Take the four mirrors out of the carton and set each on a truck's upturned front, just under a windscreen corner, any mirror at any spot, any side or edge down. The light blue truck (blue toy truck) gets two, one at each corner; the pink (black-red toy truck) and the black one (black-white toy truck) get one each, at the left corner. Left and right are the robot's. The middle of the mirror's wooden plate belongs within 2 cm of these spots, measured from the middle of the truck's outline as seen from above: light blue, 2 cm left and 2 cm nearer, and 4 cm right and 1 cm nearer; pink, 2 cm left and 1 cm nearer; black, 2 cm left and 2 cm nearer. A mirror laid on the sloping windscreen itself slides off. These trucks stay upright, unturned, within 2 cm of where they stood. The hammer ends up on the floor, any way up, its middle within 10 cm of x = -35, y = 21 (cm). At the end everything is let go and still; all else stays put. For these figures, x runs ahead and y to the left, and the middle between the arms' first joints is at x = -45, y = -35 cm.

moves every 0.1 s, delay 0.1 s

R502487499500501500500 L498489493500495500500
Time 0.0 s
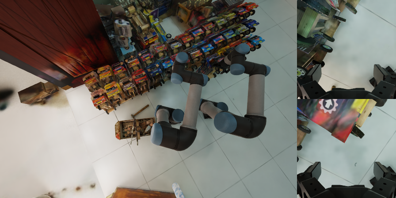C576 R652733370498600499584501446085 L554734354498600498583500445085

R503474499500502500500 L495477487500490500500
R506455498500504500500 L488461477500481500500
R508445498500506500500 L482454472500476500500
R515437501500507500500 L467455469500470500500
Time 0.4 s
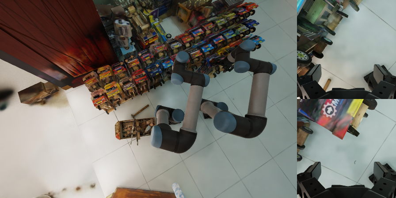C576 R654719370499600500582501442085 L550722347498600498593501462085

R520436505500508500500 L456462470501469500500
R532443514499509500500 L442475473500468500500
R541451521499509500500 L436484476500470500500
R552468531499509500500 L432492476500469500500
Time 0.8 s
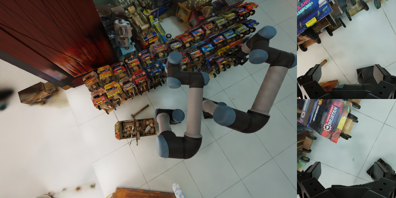C576 R665697374499600500575501434085 L531711338499600498600501501085

R556479535500508500500 L433494474500469500500
R559493539499508500500 L436496468500468500500
R559498539499507500500 L439497464500468500500
R559502540499507500500 L446499458500468501500
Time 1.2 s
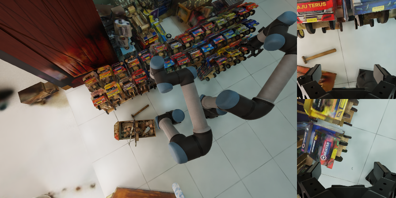C576 R685691388499600500568501427085 L507708327500600498592501540085

R559501540500507500500 L450499455500468500500
R560501541500507500500 L457501448500468500500
R560501541500507500500 L461501444500468500500
R560502541499507500500 L469503438500468500500
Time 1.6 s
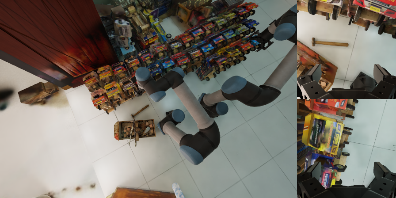C576 R707691402499600500561501421085 L490708309500600499569501573085

R559502540499507500500 L473504435500468500500
R560502540499507500500 L480506431500468500500
R560502540500507500500 L485507430500469500500
R557503539500506500500 L490508428500470499500
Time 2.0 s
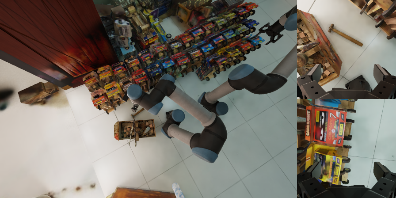C576 R729691417500600500554500416085 L481709285500600499534501594085

R554503536500506500500 L492508428501471500500
R544503529499505500500 L494508431500473500500
R536503523499505501500 L495508434500474500500
R519504512 L496507446500479499500
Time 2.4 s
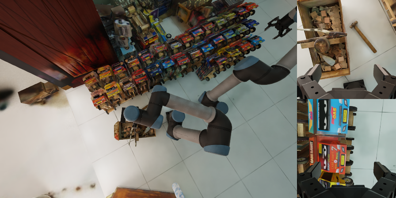C576 R746690429501600501549500413085 L479711259499600499500501600085

R509504505 L496506456501483499500
R500504500 L498503477500491499500
R500502500 L499502490500496499500
R500503499
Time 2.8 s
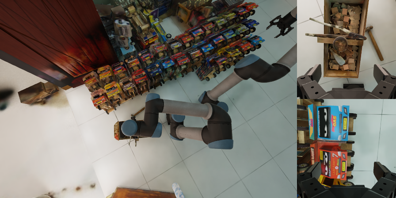C576 R748691430500600501548500412085 L477712248500600500485500599085

R500502499
R500502500
hold
hold
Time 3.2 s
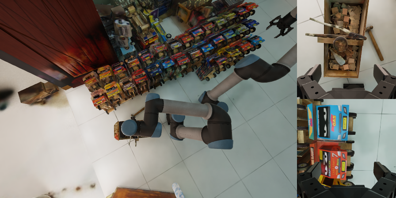C576 R748691430500600500548500412085 L477712248500600500485500599085

hold
L490510498500501500491
L480520495500502500491
L464534491500503500476
L456542489500504500484
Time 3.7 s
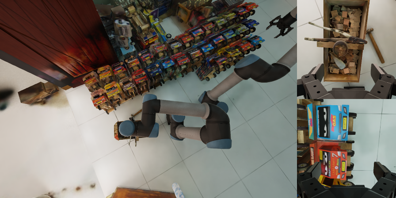C576 R748691430500600500548500412085 L471718247500600500487500599076

L449549488500505500467
L447552487500505500480
L455557489500504500472
L464560491500504500485
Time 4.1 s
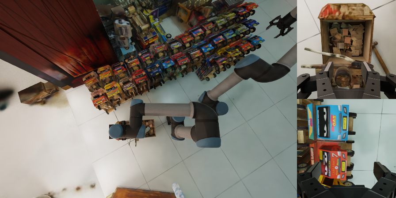C576 R748691430500600500548500412085 L452737242500600500493500600042

L480554495500503499490
L490546497
L498526499
L500512499
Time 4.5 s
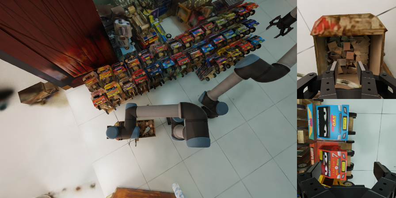C576 R748691430500600500548500412085 L446753241500600500495500600032

hold
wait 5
L498512500
L495524500
L493540500
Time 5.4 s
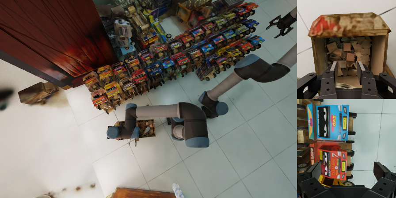C576 R748691430500600500548500412085 L446757241500600500495500600032

L493546500
L496548500
L498544500
L499533500
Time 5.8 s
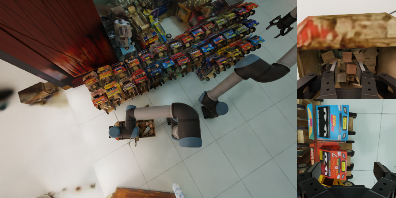C576 R748691430500600500548500412085 L444774241500600500495500600032

L500524500
L500515500
L500512500
L500510500
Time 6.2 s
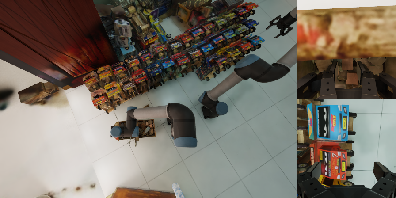C576 R748691430500600500548500412085 L444781241500600500495500600032

L500510500
L500506500500500500493
L500502500500500500493
L500500500500500500493
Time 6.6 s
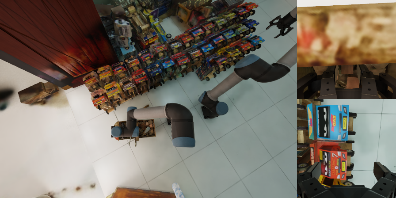C576 R748691430500600500548500412085 L444784241500600500495500600026

hold
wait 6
L500499500500500501493
L500499500500500501493
L500499500500500500487
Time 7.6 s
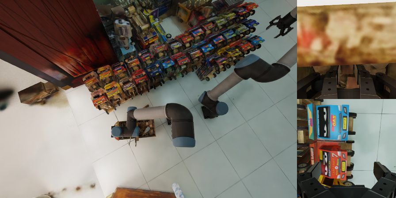C576 R748691430500600500548500412085 L444784241500600500495500600019

L500498500500500500493
L500499500500500500493
L500499500500500500493
hold
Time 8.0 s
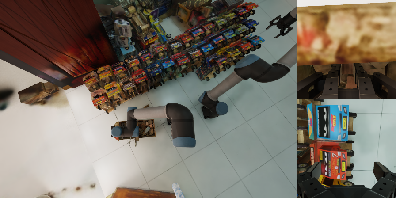C576 R748691430500600500548500412085 L444783241500600500495500600019

hold
hold
hold
L500486500500500500481
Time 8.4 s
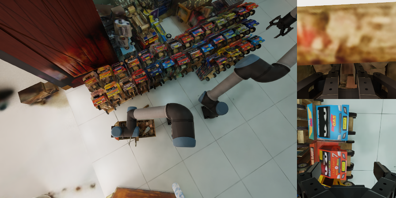C576 R748691430500600500548500412085 L444783241500600500495500600019

L500471500
L500449500
L500437500
L501426502500503501490
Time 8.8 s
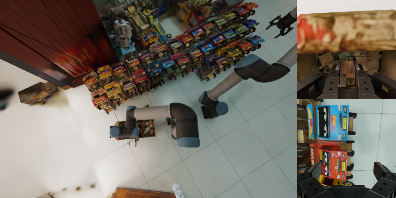C576 R748691430500600500548500412085 L444768241501600500495500600019

L503424505500507501490
L510426517500512501490
L516431527500514500490
L525443542500514500490
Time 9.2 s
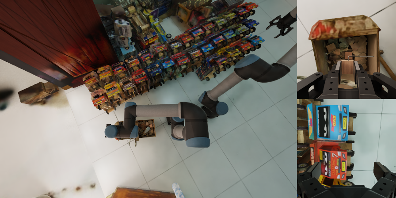C576 R748691430500600500548500412085 L447742246500600500508500600019

L531452550500513500490
L537466559500512501490
L539473561500512500490
L540480563500512500490
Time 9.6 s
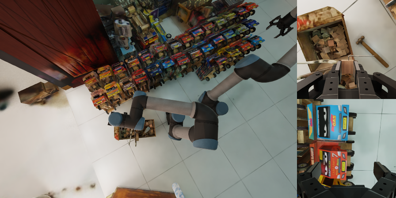C576 R748691430500600500548500412085 L459728265500600500523500597019

L540481564500512500490
L541483564500511500490
L542483564500511500490
L542485563500511500490
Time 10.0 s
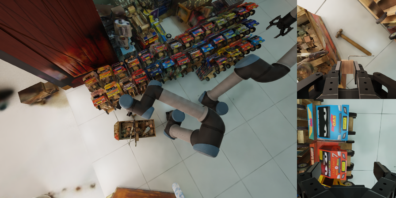C576 R748691430500600500548500412085 L474721289500600500537500593019

L542486563500512500490
L541487563500512500490
L542487564500512500490
L542488564500511500490
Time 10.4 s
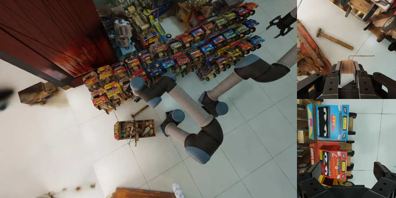C576 R748691430500600500548500412085 L489716312500600500551500586019

L542488564500511500490
L541489564500511500490
L541490564500512500490
L542492564500512500490
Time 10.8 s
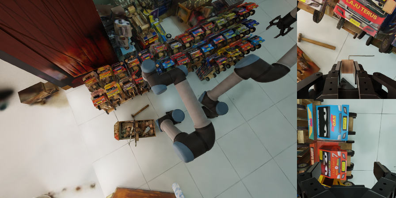C576 R748691430500600500548500412085 L504712335500600500563500578019

L542492565500512500490
L542493565500511500490
L541494566500511500490
L542495565500511500490
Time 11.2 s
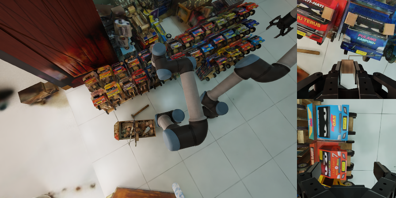C576 R748691430500600500548500412085 L519709359500600500573500568019

L542496566500512500490
L542497565500512500490
L542498566500511500490
L542499566500511500490
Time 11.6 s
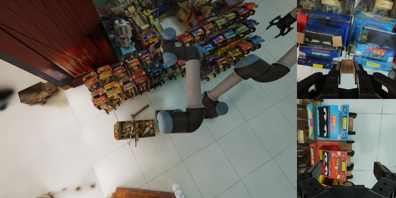C576 R748691430500600500548500412085 L535708382500600500583500556019

L543500566500511500490
L541501563500511500490
L540501561500511500490
L533501550500509500490
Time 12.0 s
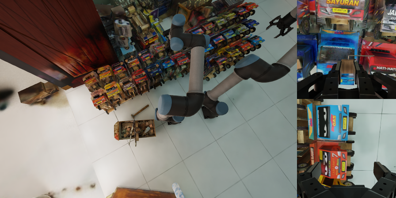C576 R748691430500600500548500412085 L549708405500600500589500545019

L527501541500508500490
L515501521500504500490
L507501509
L502501500
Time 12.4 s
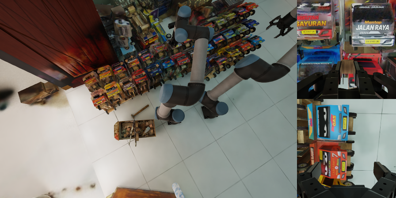C576 R748691430500600500548500412085 L556708415500600500592500539019

L502501500
L502501500
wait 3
L500503513
L501507525
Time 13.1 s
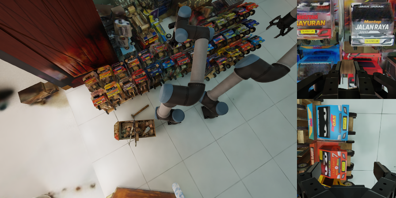C576 R748691430500600500548500412085 L556709416500600500592500539019

L501514540500499500490
L500519546
L499525537
L498529523500499500490
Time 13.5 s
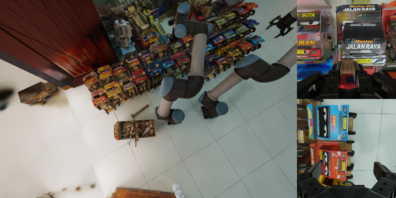C576 R748691430500600500548500412085 L557715431500600500592500539019

L498524508
L498518504
L498512501
L498511500
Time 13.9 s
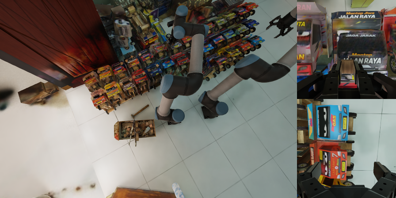C576 R748691430500600500548500412085 L557722433500600500592500540019

L498507500
L498504500
L498501500500500500514
L498501500500500500513
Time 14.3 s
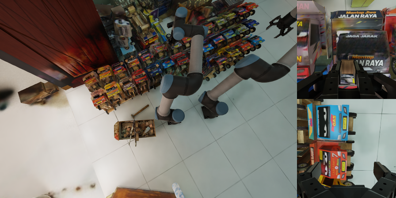C576 R748691430500600500548500412085 L557723433500600500592500540019

L498501500499500500513
L498500500499499500508
hold
hold
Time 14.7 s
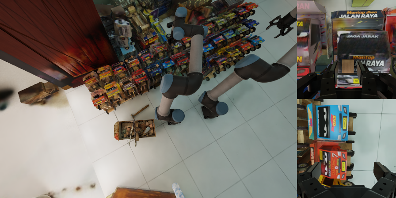C576 R748691430500600500548500412085 L557724433500600499591500540032

hold
hold
L500486499
L500472499500501500500
L494456488500502500500
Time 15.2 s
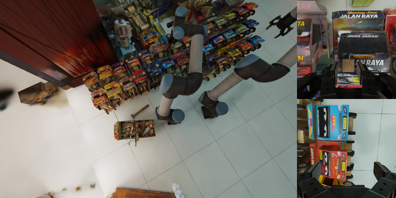C576 R748691430500600500548500412085 L556719433500600500592500540032

L488451477500504500500
L477463455500504500500
L470479442501504500500
L465494432501503500500
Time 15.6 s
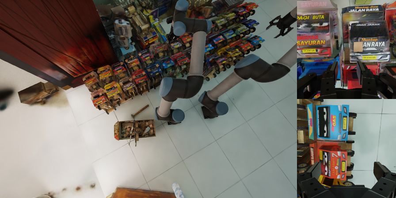C576 R748691430500600500548500412085 L549707419500600499593500536032

L465497433501503500500
L465500433500503500500
L464500433500503500500
L464500433501504500500
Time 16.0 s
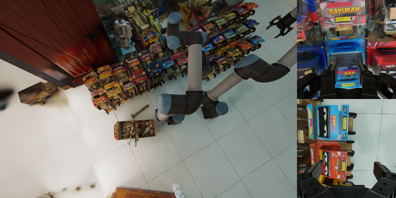C576 R748691430500600500548500412085 L536707395500600499595500532032

L465500432501504500500
L465500432501504500500
L465501432
L466502432500503500500
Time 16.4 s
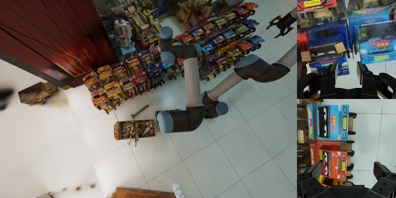C576 R748691430500600500548500412085 L523707371500600500596500528032

L468504431500503500500
L470506430500504500500
L472508429500503500500
L475510429500504500500
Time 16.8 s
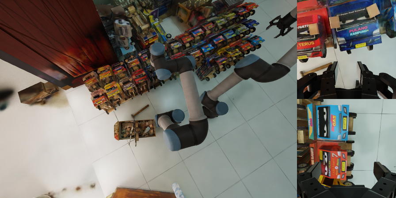C576 R748691430500600500548500412085 L511709346500600500597500524032

L477511428500503500500
L479514428500504500500
L481515427500503500500
L485518428500504500500
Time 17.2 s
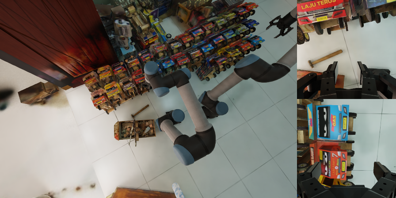C576 R748691430500600500548500412085 L503714320500600500598500519032

L487519428500503500500
L490522428500504500500
L492523428500503500500
L495525429500503500500
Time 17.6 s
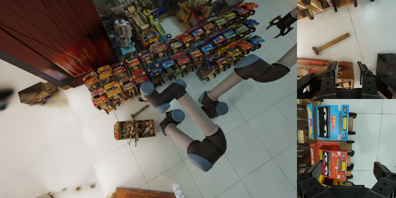C576 R748691430500600500548500412085 L498722293500600500599500515032

L497526429500503500500
L498531431500504501500
L498535434500504501500
L499546448
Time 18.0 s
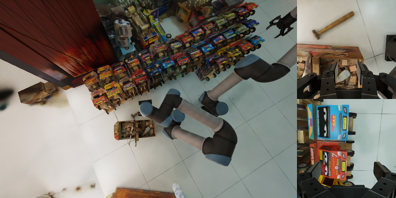C576 R748691430500600500548500412085 L497733268500600500599501511032

L499553459
L500552478
L500544488
L501525498
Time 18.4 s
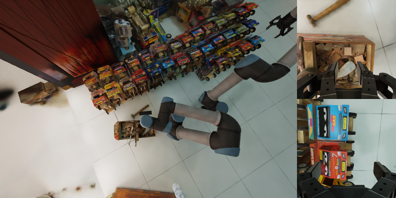C576 R748691430500600500548500412085 L497750257499600500599501510032

L500511499
L500500500
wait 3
L501513501500501500500
L501525503
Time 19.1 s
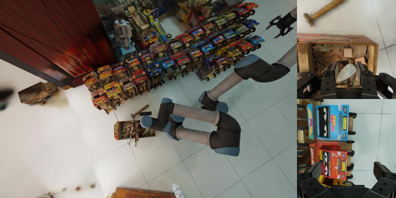C576 R748691430500600500548500412085 L497754257499600500600501510032

L501538503
L501541502
L501536501
L501527501
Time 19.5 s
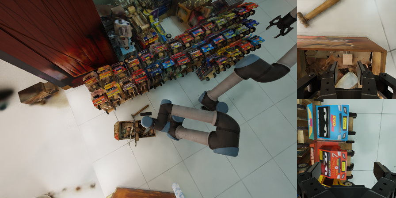C576 R748691430500600500548500412085 L497768258499600500600501509032

L500517501
L500513501
L500511501
L501511500
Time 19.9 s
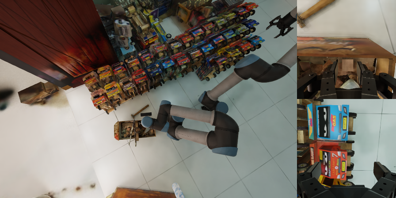C576 R748691430500600500548500412085 L497773258499600500600501509032

L501508500500500499492
L500504500500500499492
L500501501500500500493
hold
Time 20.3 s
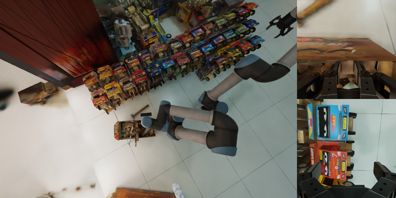C576 R748691430500600500548500412085 L497775258500600500600500509024

hold
hold
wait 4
L500500500500500500493
L500500500500500500493
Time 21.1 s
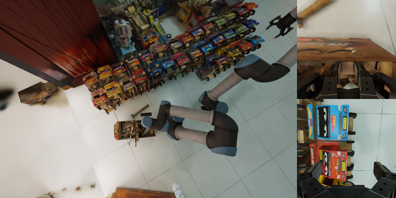C576 R748691430500600500548500412085 L497775258500600500600501509025

L500499500500500500487
L500499500500500500493
L500499500500500500493
L500499500500500500493
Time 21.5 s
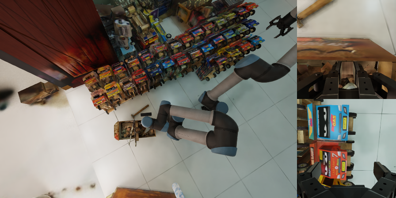C576 R748691430500600500548500412085 L497774258500600500600500509019

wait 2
L500485500500500500481
L500471500
L500450500
L500440501
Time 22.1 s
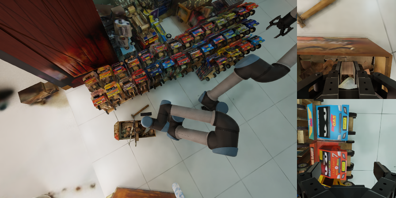C576 R748691430500600500548500412085 L497766258500600500600500509019

L499430509500497500490
L499429516500496500490
L499433531500495500490
L500439540500495500490
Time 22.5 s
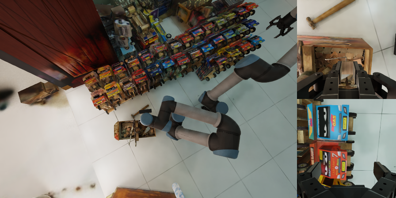C576 R748691430500600500548500412085 L497740263500600500599500513019

L499449554500495500490
L499456560500495500490
L501465567500496500490
L503469568500496500490
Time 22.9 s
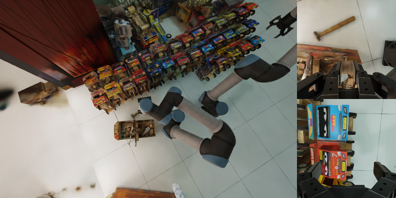C576 R748691430500600500548500412085 L497723284500600500598500520019

L509474569500496500490
L512475569500495500490
L519479569500495500490
L522481569500495500490
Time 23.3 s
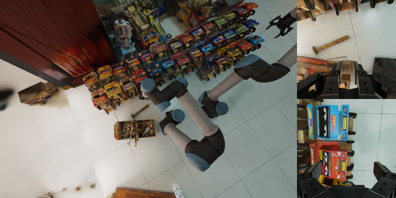C576 R748691430500600500548500412085 L501713310499600500597500525019

L529485567500495500490
L533487566499495500490
L539491564499496500490
L542494562499496500490
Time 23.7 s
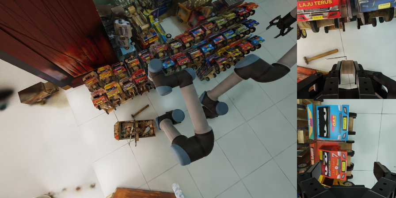C576 R748691430500600500548500412085 L513708334499600500595501531019

L546498559500496500490
L548500558500495500490
L550501557500496500490
L551501556500496500490
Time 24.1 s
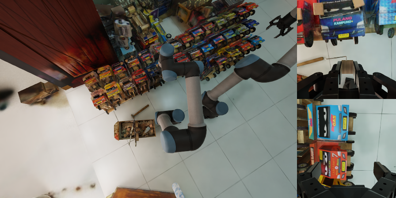C576 R748691430500600500548500412085 L531708355499600500593501536019

L550501554500496500490
L548501552500496500490
L539501543500497500490
L531501535500497500490
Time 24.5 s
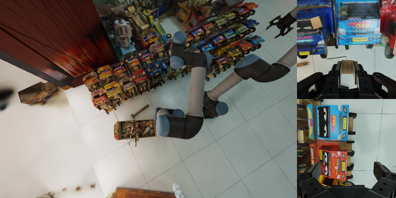C576 R748691430500600500548500412085 L548708373499600500591501540019

L516501519
L507501509
hold
hold
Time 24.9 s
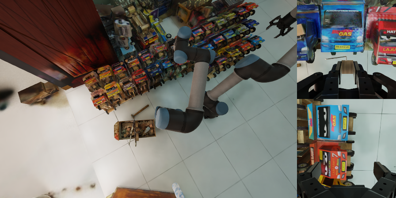C576 R748691430500600500548500412085 L552708378499600500591501542019

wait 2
L500504511
L499508522
L498516533500499499490
L498522536
L498526526
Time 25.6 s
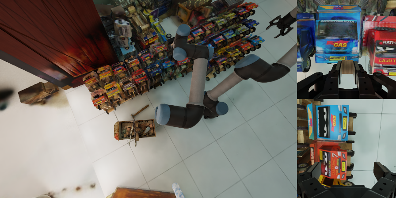C576 R748691430500600500548500412085 L552713388500600500590500543019

L499527515
L499520504
L499515502
L498510500
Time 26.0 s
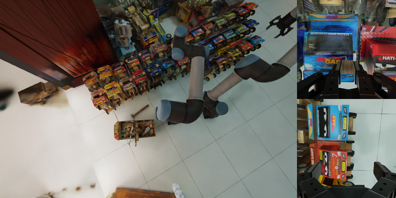C576 R748691430500600500548500412085 L552721392500600500590500543019

L498511499
L499507499
L499504499
L499501500500499501514
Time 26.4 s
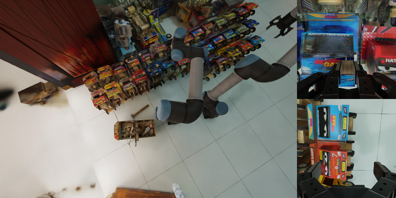C576 R748691430500600500548500412085 L552723392500600500590500543019

L499501499500499501513
L499501499500499500513
L500500499500500500507
hold
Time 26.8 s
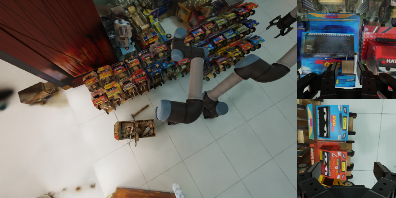C576 R748691430500600500548500412085 L552724392500600500590500544032

hold
hold
hold
L499486499500499500500
L499472499500498500500
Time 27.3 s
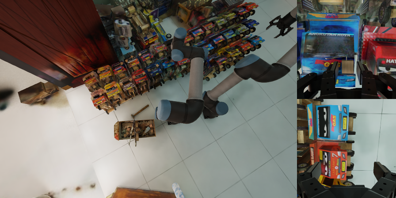C576 R748691430500600500548500412085 L552723392499600500590501544031

L492455488500493500500
L485449477500488500500
L472463458500486500500
L464481446500487500500
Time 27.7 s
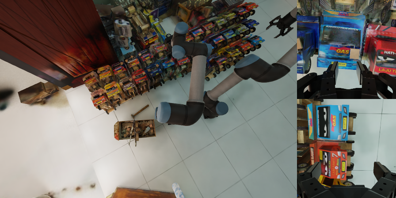C576 R748691430500600500548500412085 L547707384499600499584501554031

L458497437501488500500
L458500437501487500500
L459504437500488500500
L459505436500488500500
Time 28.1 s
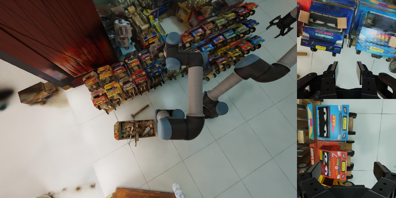C576 R748691430500600500548500412085 L532707361500600500575500567031

L459507436500488500500
L458507436500488500500
L458509437500488500500
L459510437500488500500
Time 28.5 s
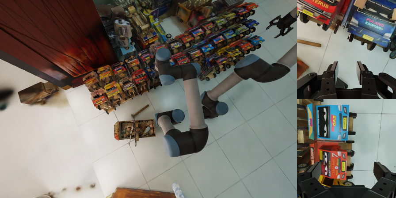C576 R748691430500600500548500412085 L516709338499600500564500577031

L459511437500488500500
L459511437500489499500
L459513437500489499500
L460514437500488500500
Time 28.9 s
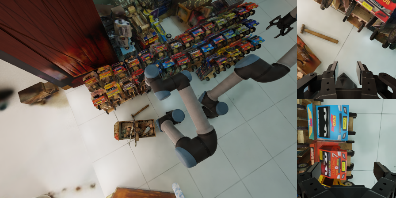C576 R748691430500600500548500412085 L501713315500600500552500586031

L460515438500488500500
L459515438500488500500
L459517438500489500500
L459518438500488500500
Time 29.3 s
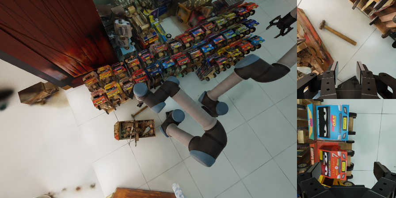C576 R748691430500600500548500412085 L486719292500600500538500593031

L460520438500489500500
L459521439500488500500
L460522439500489500500
L459522439500488500500
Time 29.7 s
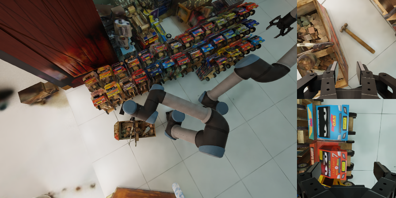C576 R748691430500600500548500412085 L471726270500600500523500597031

L460526440500488500500
L461529442500488500500
L469541453500491500500
L475550464500493500500
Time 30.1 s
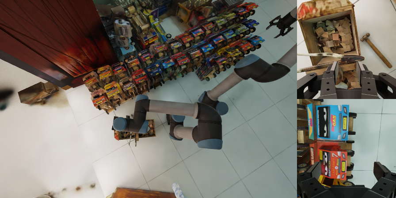C576 R748691430500600500548500412085 L458737249500600500509500600031

L486550480500497500500
L492544489
L498525497
L499511499
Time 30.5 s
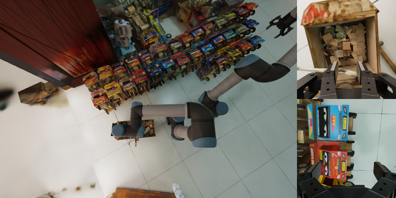C576 R748691430500600500548500412085 L454753244500600500506500600031

hold
hold
L496513500
L493525500
L491541500
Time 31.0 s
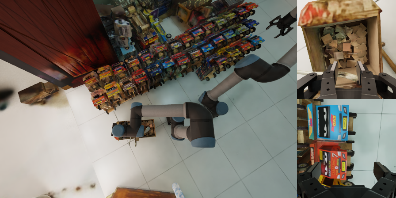C576 R748691430500600500548500412085 L453757244500600500506500600031

L491547500
L494549500
L497546500
L499535500
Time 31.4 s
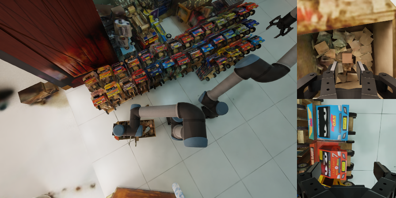C576 R748691430500600500548500412085 L451773244500600500506500600031

L500527500
L500517500
L501514500
L500511500
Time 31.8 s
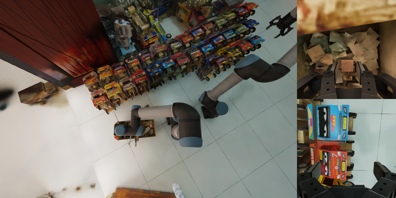C576 R748691430500600500548500412085 L450781244500600500506500600031

L500511500
L500508500499500499495
L500504500499500499495
L500502500
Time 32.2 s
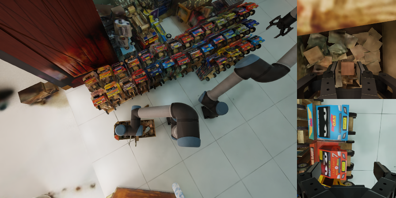C576 R748691430500600500548500412085 L451783244500600499506501600027

hold
hold
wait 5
L500500500500500501493
L500500500500500501493
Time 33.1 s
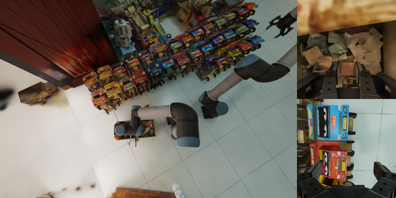C576 R748691430500600500548500412085 L450784244500600499506501600026

L500499500500500500488
L500498500500500500493
L501498500500500500493
L501499500500500500493
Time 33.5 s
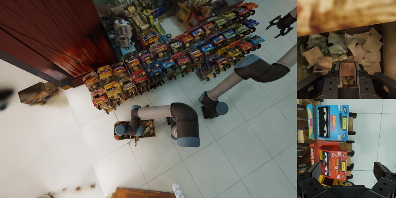C576 R748691430500600500548500412085 L450783244500600499506501600021

hold
hold
hold
hold
L500486500500500500479
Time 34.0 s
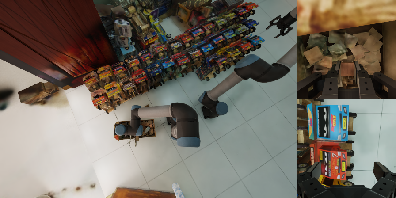C576 R748691430500600500548500412085 L450783244500600499506501600021

L500471500
L500449500
L500438500
L500428503500494501490
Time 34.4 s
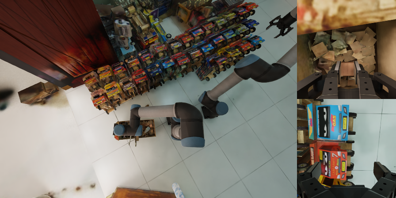C576 R748691430500600500548500412085 L451768244501600499506501600021

L501425506500487501490
L506427517500480500490
L510430527500477500490
L517442543500476500490
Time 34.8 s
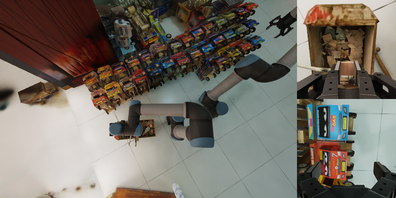C576 R748691430500600500548500412085 L453742249501600499485501599021

L520450552500476501490
L524464561500478501490
L525470565500479501490
L527477568501480500490
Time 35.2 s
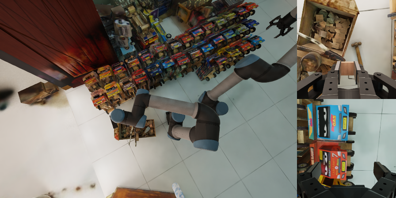C576 R748691430500600500548500412085 L461727270500600499458501591021

L528479568501480500490
L528480568500480500490
L527480568500480500490
L527481568500480500490
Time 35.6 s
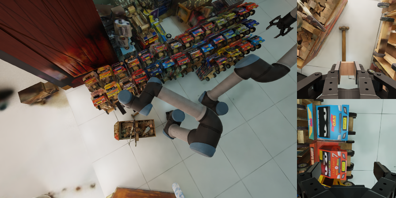C576 R748691430500600500548500412085 L471720295501600499436501577021

L527483569500480500490
L528484569500480500490
L528485569500479500490
L528486569500479500490
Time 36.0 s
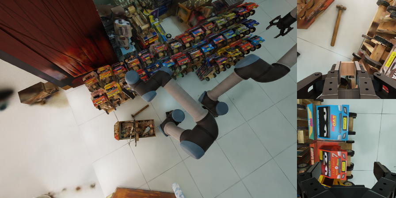C576 R748691430500600500548500412085 L481714320501600500418501558021

L528488570500479500490
L528490570500480500490
L528491570500480500490
L527492571500480500490
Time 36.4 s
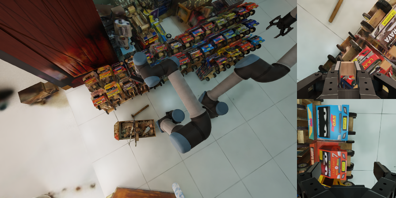C576 R748691430500600500548500412085 L492710346500600500406500534021

L527493571500480500490
L528494571500480500490
L528495571500480500490
L528497571499480500490
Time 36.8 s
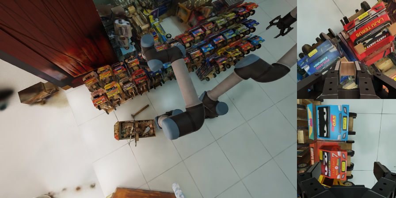C576 R748691430500600500548500412085 L502708371500600500400500509021

L527498571499480500490
L528500571500479500490
L528500571500479500490
L527502569500480500490
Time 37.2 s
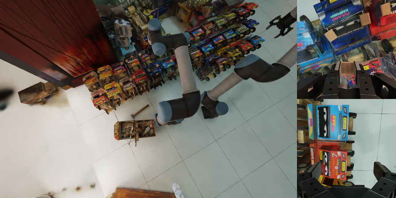C576 R748691430500600500548500412085 L513707397500600500401500483021

L526502567499482500490
L521502554500485500490
L517502544500488500490
L509502523500493500490
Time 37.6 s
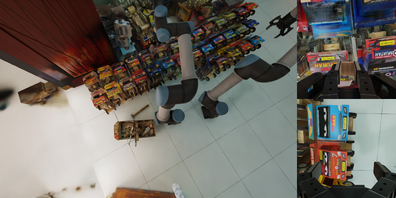C576 R748691430500600500548500412085 L521707418500600500407500464021

L504502510
hold
hold
hold
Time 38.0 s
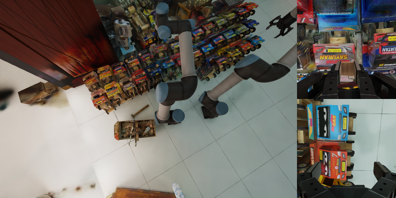C576 R748691430500600500548500412085 L522707420500600500408500461021

L501512504
L503524507
L503531506
L502531503
L500524501
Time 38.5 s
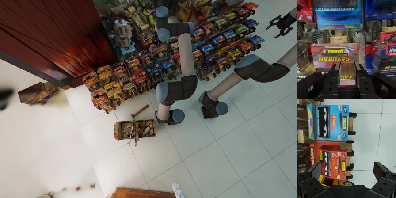C576 R748691430500600500548500412085 L523717422500600500408500461021

L500516501
L500509500
L500509500
L500506500
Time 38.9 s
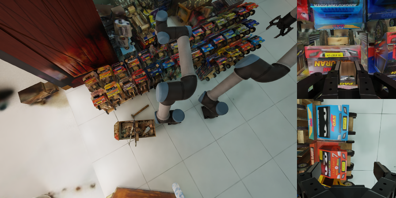C576 R748691430500600500548500412085 L523722422500600500408500461021

L500502500
L500500500500501500514
L500500499500501500513
L500500499500500500513
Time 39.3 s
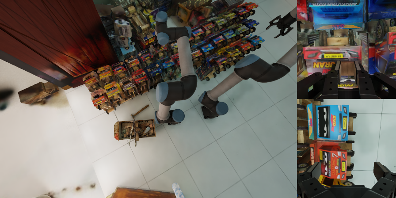C576 R748691430500600500548500412085 L523723422500600500408500462026

L500500500500500500508
hold
hold
hold
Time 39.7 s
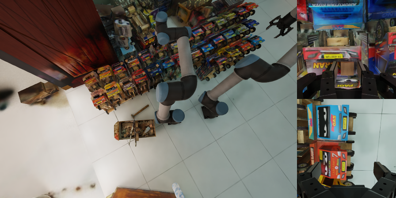C576 R748691430500600500548500412085 L523722422500600500408500462034

hold
L500485500500502500500
L500471499500503500500
L496455486500511500500
L492451473500517500500
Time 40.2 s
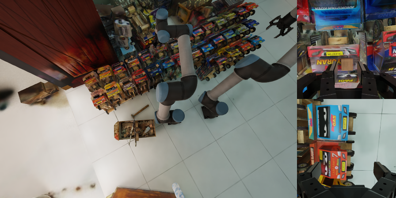C576 R748691430500600500548500412085 L523714421500600500406500466034

L484464451500520500500
L479481437500519500500
L476496426500518500500
L476498426501518500500
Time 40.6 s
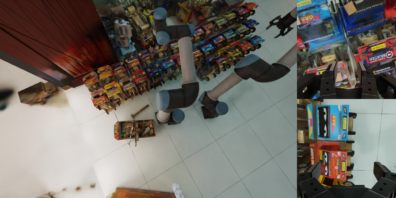C576 R748691430500600500548500412085 L516705400500600499400500491034

L477501426501517500500
L477501426500517500500
L477502426500517500500
L476502426500517500500
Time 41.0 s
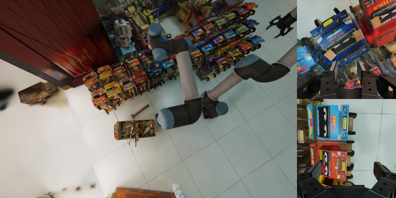C576 R748691430500600500548500412085 L508705374500600499401500513034

L476502426500517500500
L477502426500516500500
L479503425500517500500
L481505424500517500500
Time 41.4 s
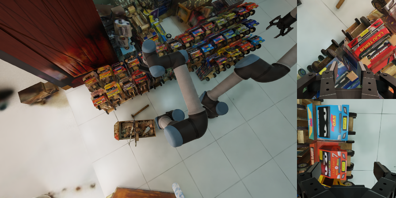C576 R748691430500600500548500412085 L499706347500600500406500534034

L485508424500518499500
L487511424500517499500
L492514424500518500500
L495516424500518500500
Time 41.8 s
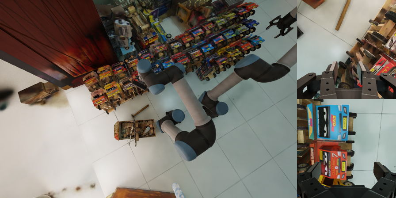C576 R748691430500600500548500412085 L494710320500600500416500554034

L501519425500518500500
L503521426500518500500
L508525427500518500500
L510526428500518500500
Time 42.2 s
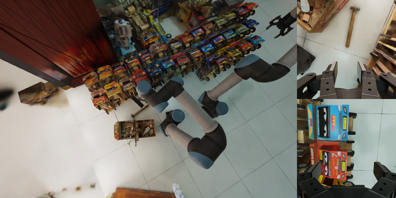C576 R748691430500600500548500412085 L495717292500600500431500573034

L515529430500517500500
L518530431500517500500
L519535434500517500500
L519539437500518500500
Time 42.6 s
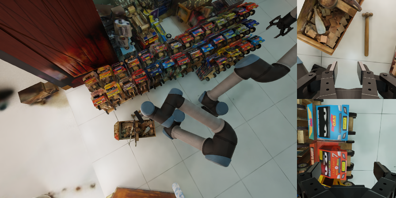C576 R748691430500600500548500412085 L501728267500600499449501586034

L515549450500514500500
L512556461500509500500
L507553479500504500500
L504545488
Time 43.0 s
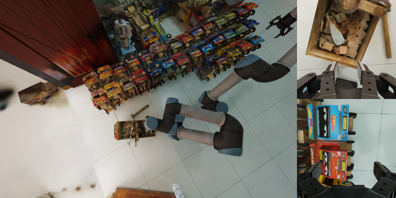C576 R748691430500600500548500412085 L505747252500600499462501592034

L501525497
L501510498
hold
hold
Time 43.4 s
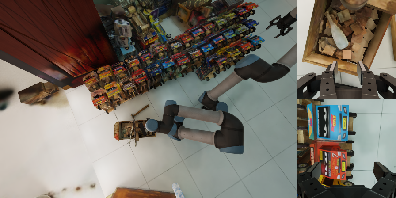C576 R748691430500600500548500412085 L505753251500600499462501593034

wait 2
L501513500
L502526500
L502539500
L502541500
L501535500
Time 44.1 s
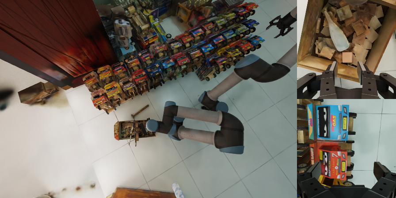C576 R748691430500600500548500412085 L506764251500600500462500592034

L501526500
L500517500
L500514500
L500512500
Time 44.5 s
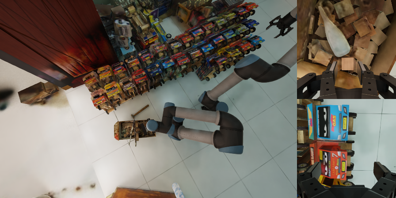C576 R748691430500600500548500412085 L506772251500600500462500592034

L501512500
L501508500500499500493
L501504500500499500493
L500501500500500500493
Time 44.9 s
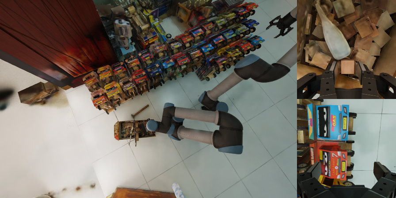C576 R748691430500600500548500412085 L506774251500600500461500592027

hold
hold
hold
hold
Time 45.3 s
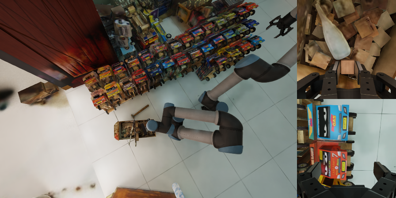C576 R748691430500600500548500412085 L506775251500600500462500592027

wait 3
L501500500500500499493
L500500500500500499493
L500499500500500500487
L500498500500500500493
L500498500500500500493
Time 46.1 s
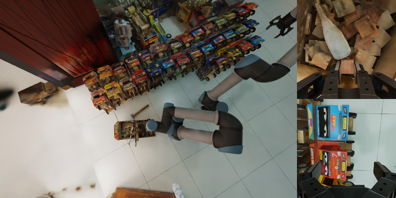C576 R748691430500600500548500412085 L506775251501600499462501592021

L500498500500500500493
L500498501
hold
L499498500
hold
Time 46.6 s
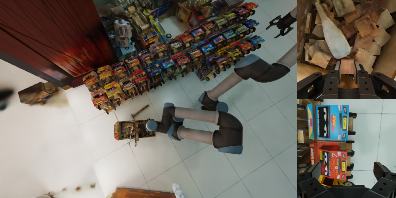C576 R748691430500600500548500412085 L506774251501600499462501592021

hold
hold
L500485500500500501479
L500470500
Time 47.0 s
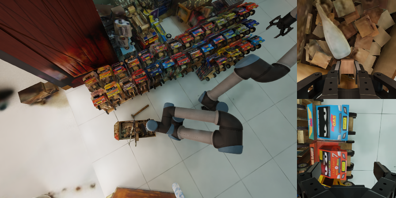C576 R748691430500600500548500412085 L506773251501600499462501592021

L499448501500496500490
L499438502500493500490
L497429510500485500490
L495428518500481501490
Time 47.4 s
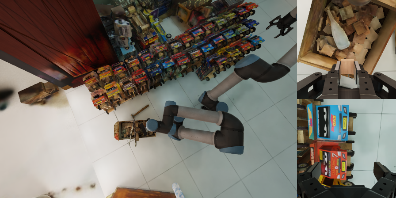C576 R748691430500600500548500412085 L506752252500600499454501589021

L489432533500477500490
L486438542500477500490
L483450554500478500490
L482458560500479500490
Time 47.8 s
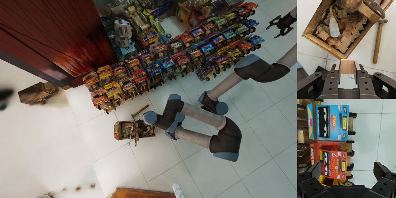C576 R748691430500600500548500412085 L501728266500600499430501572021

L483466567500479500490
L485469569500479500490
L492473572500479500490
L497476573500478500490
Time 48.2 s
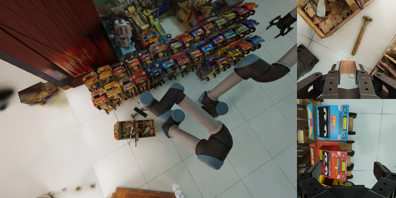C576 R748691430500600500548500412085 L496716291500600500414500551021

L505480574500478500490
L510482574500477500490
L518486574500478499490
L523489573500478499490
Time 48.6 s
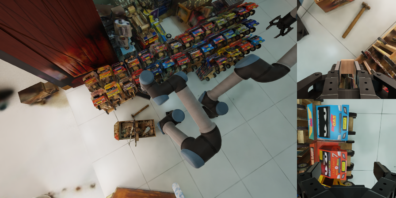C576 R748691430500600500548500412085 L499709318500600500403500524021

L531494571500479500490
L535497569500479500490
L539500567500479500490
L540501566500480500490
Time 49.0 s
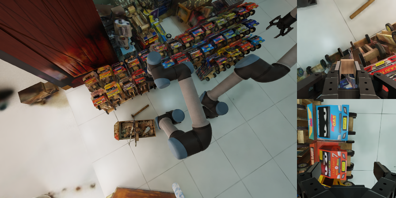C576 R748691430500600500548500412085 L512708343500600500400500497021

L542501566500480500490
L542501566500480500490
L541501564500481500490
L540502562500482500490
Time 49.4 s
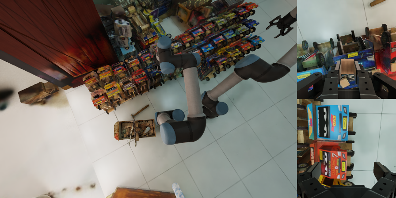C576 R748691430500600500548500412085 L527708367500600500404500472021

L533501551500485500490
L526501542500487500490
L514501522500493500490
L506501510
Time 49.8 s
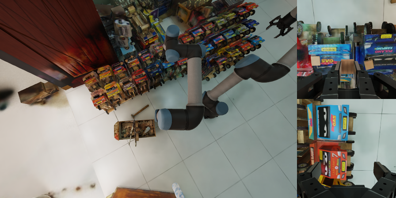C576 R748691430500600500548500412085 L537708382500600500410500456021

hold
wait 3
L502512505
L505523508
L504531507
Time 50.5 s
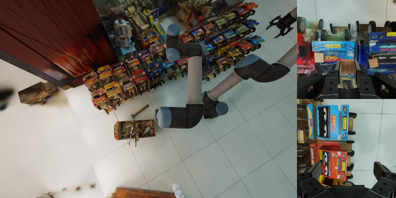C576 R748691430500600500548500412085 L538712384500600500410500456021

L503531503
L501524501
L501517500
L500511500
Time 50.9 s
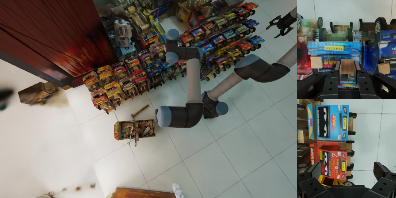C576 R748691430500600500548500412085 L539720385500600500410500456021

L500511499
L500507499
L500504499
L500501499500500500514
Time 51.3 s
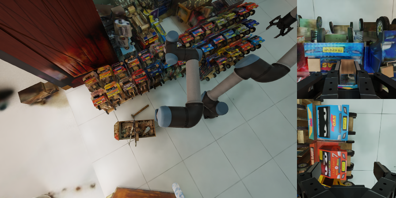C576 R748691430500600500548500412085 L539723385500600500410500456021

L500501499500500500513
L500500500500500500513
L500500500500500500508
hold
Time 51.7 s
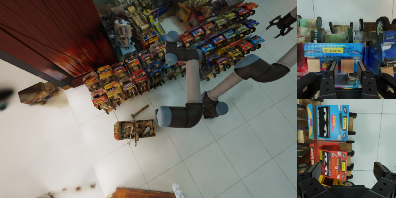C576 R748691430500600500548500412085 L539723385500600500410500456034

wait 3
L500487500
L500474499
L504457493500500500509
L507450486500500500509
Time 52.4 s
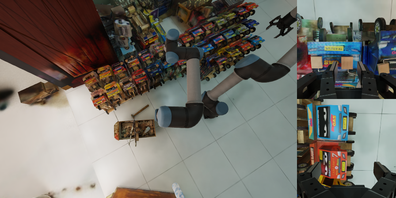C576 R748691430500600500548500412085 L539715384500600500410500456034

L513450473500500500536
L517455465500500500528
L518466465500500500540
L515473471501500500531
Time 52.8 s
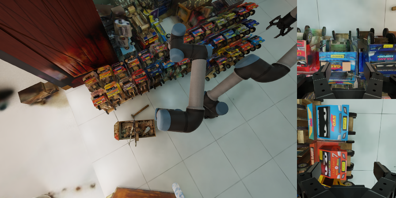C576 R748691430500600500548500412085 L544699373500600499410500456066

L508486484501500500519
L503493493501500500508
hold
hold
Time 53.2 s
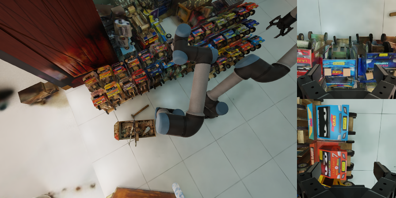C576 R748691430500600500548500412085 L546696369500600500410500456085

hold
hold
hold
hold
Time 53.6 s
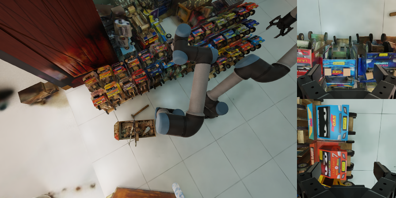C576 R748691430500600500548500412085 L546696369500600500410500456085

hold
hold
hold
hold
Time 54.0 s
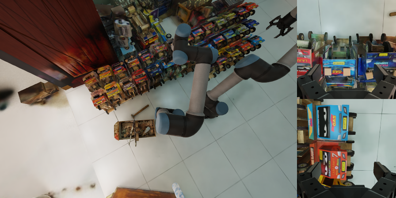C576 R748691430500600500548500412085 L546696369500600500410500456085

hold
hold
hold
hold
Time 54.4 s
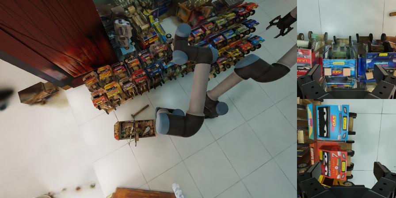C576 R748691430500600500548500412085 L546695369500600500410500456085

done
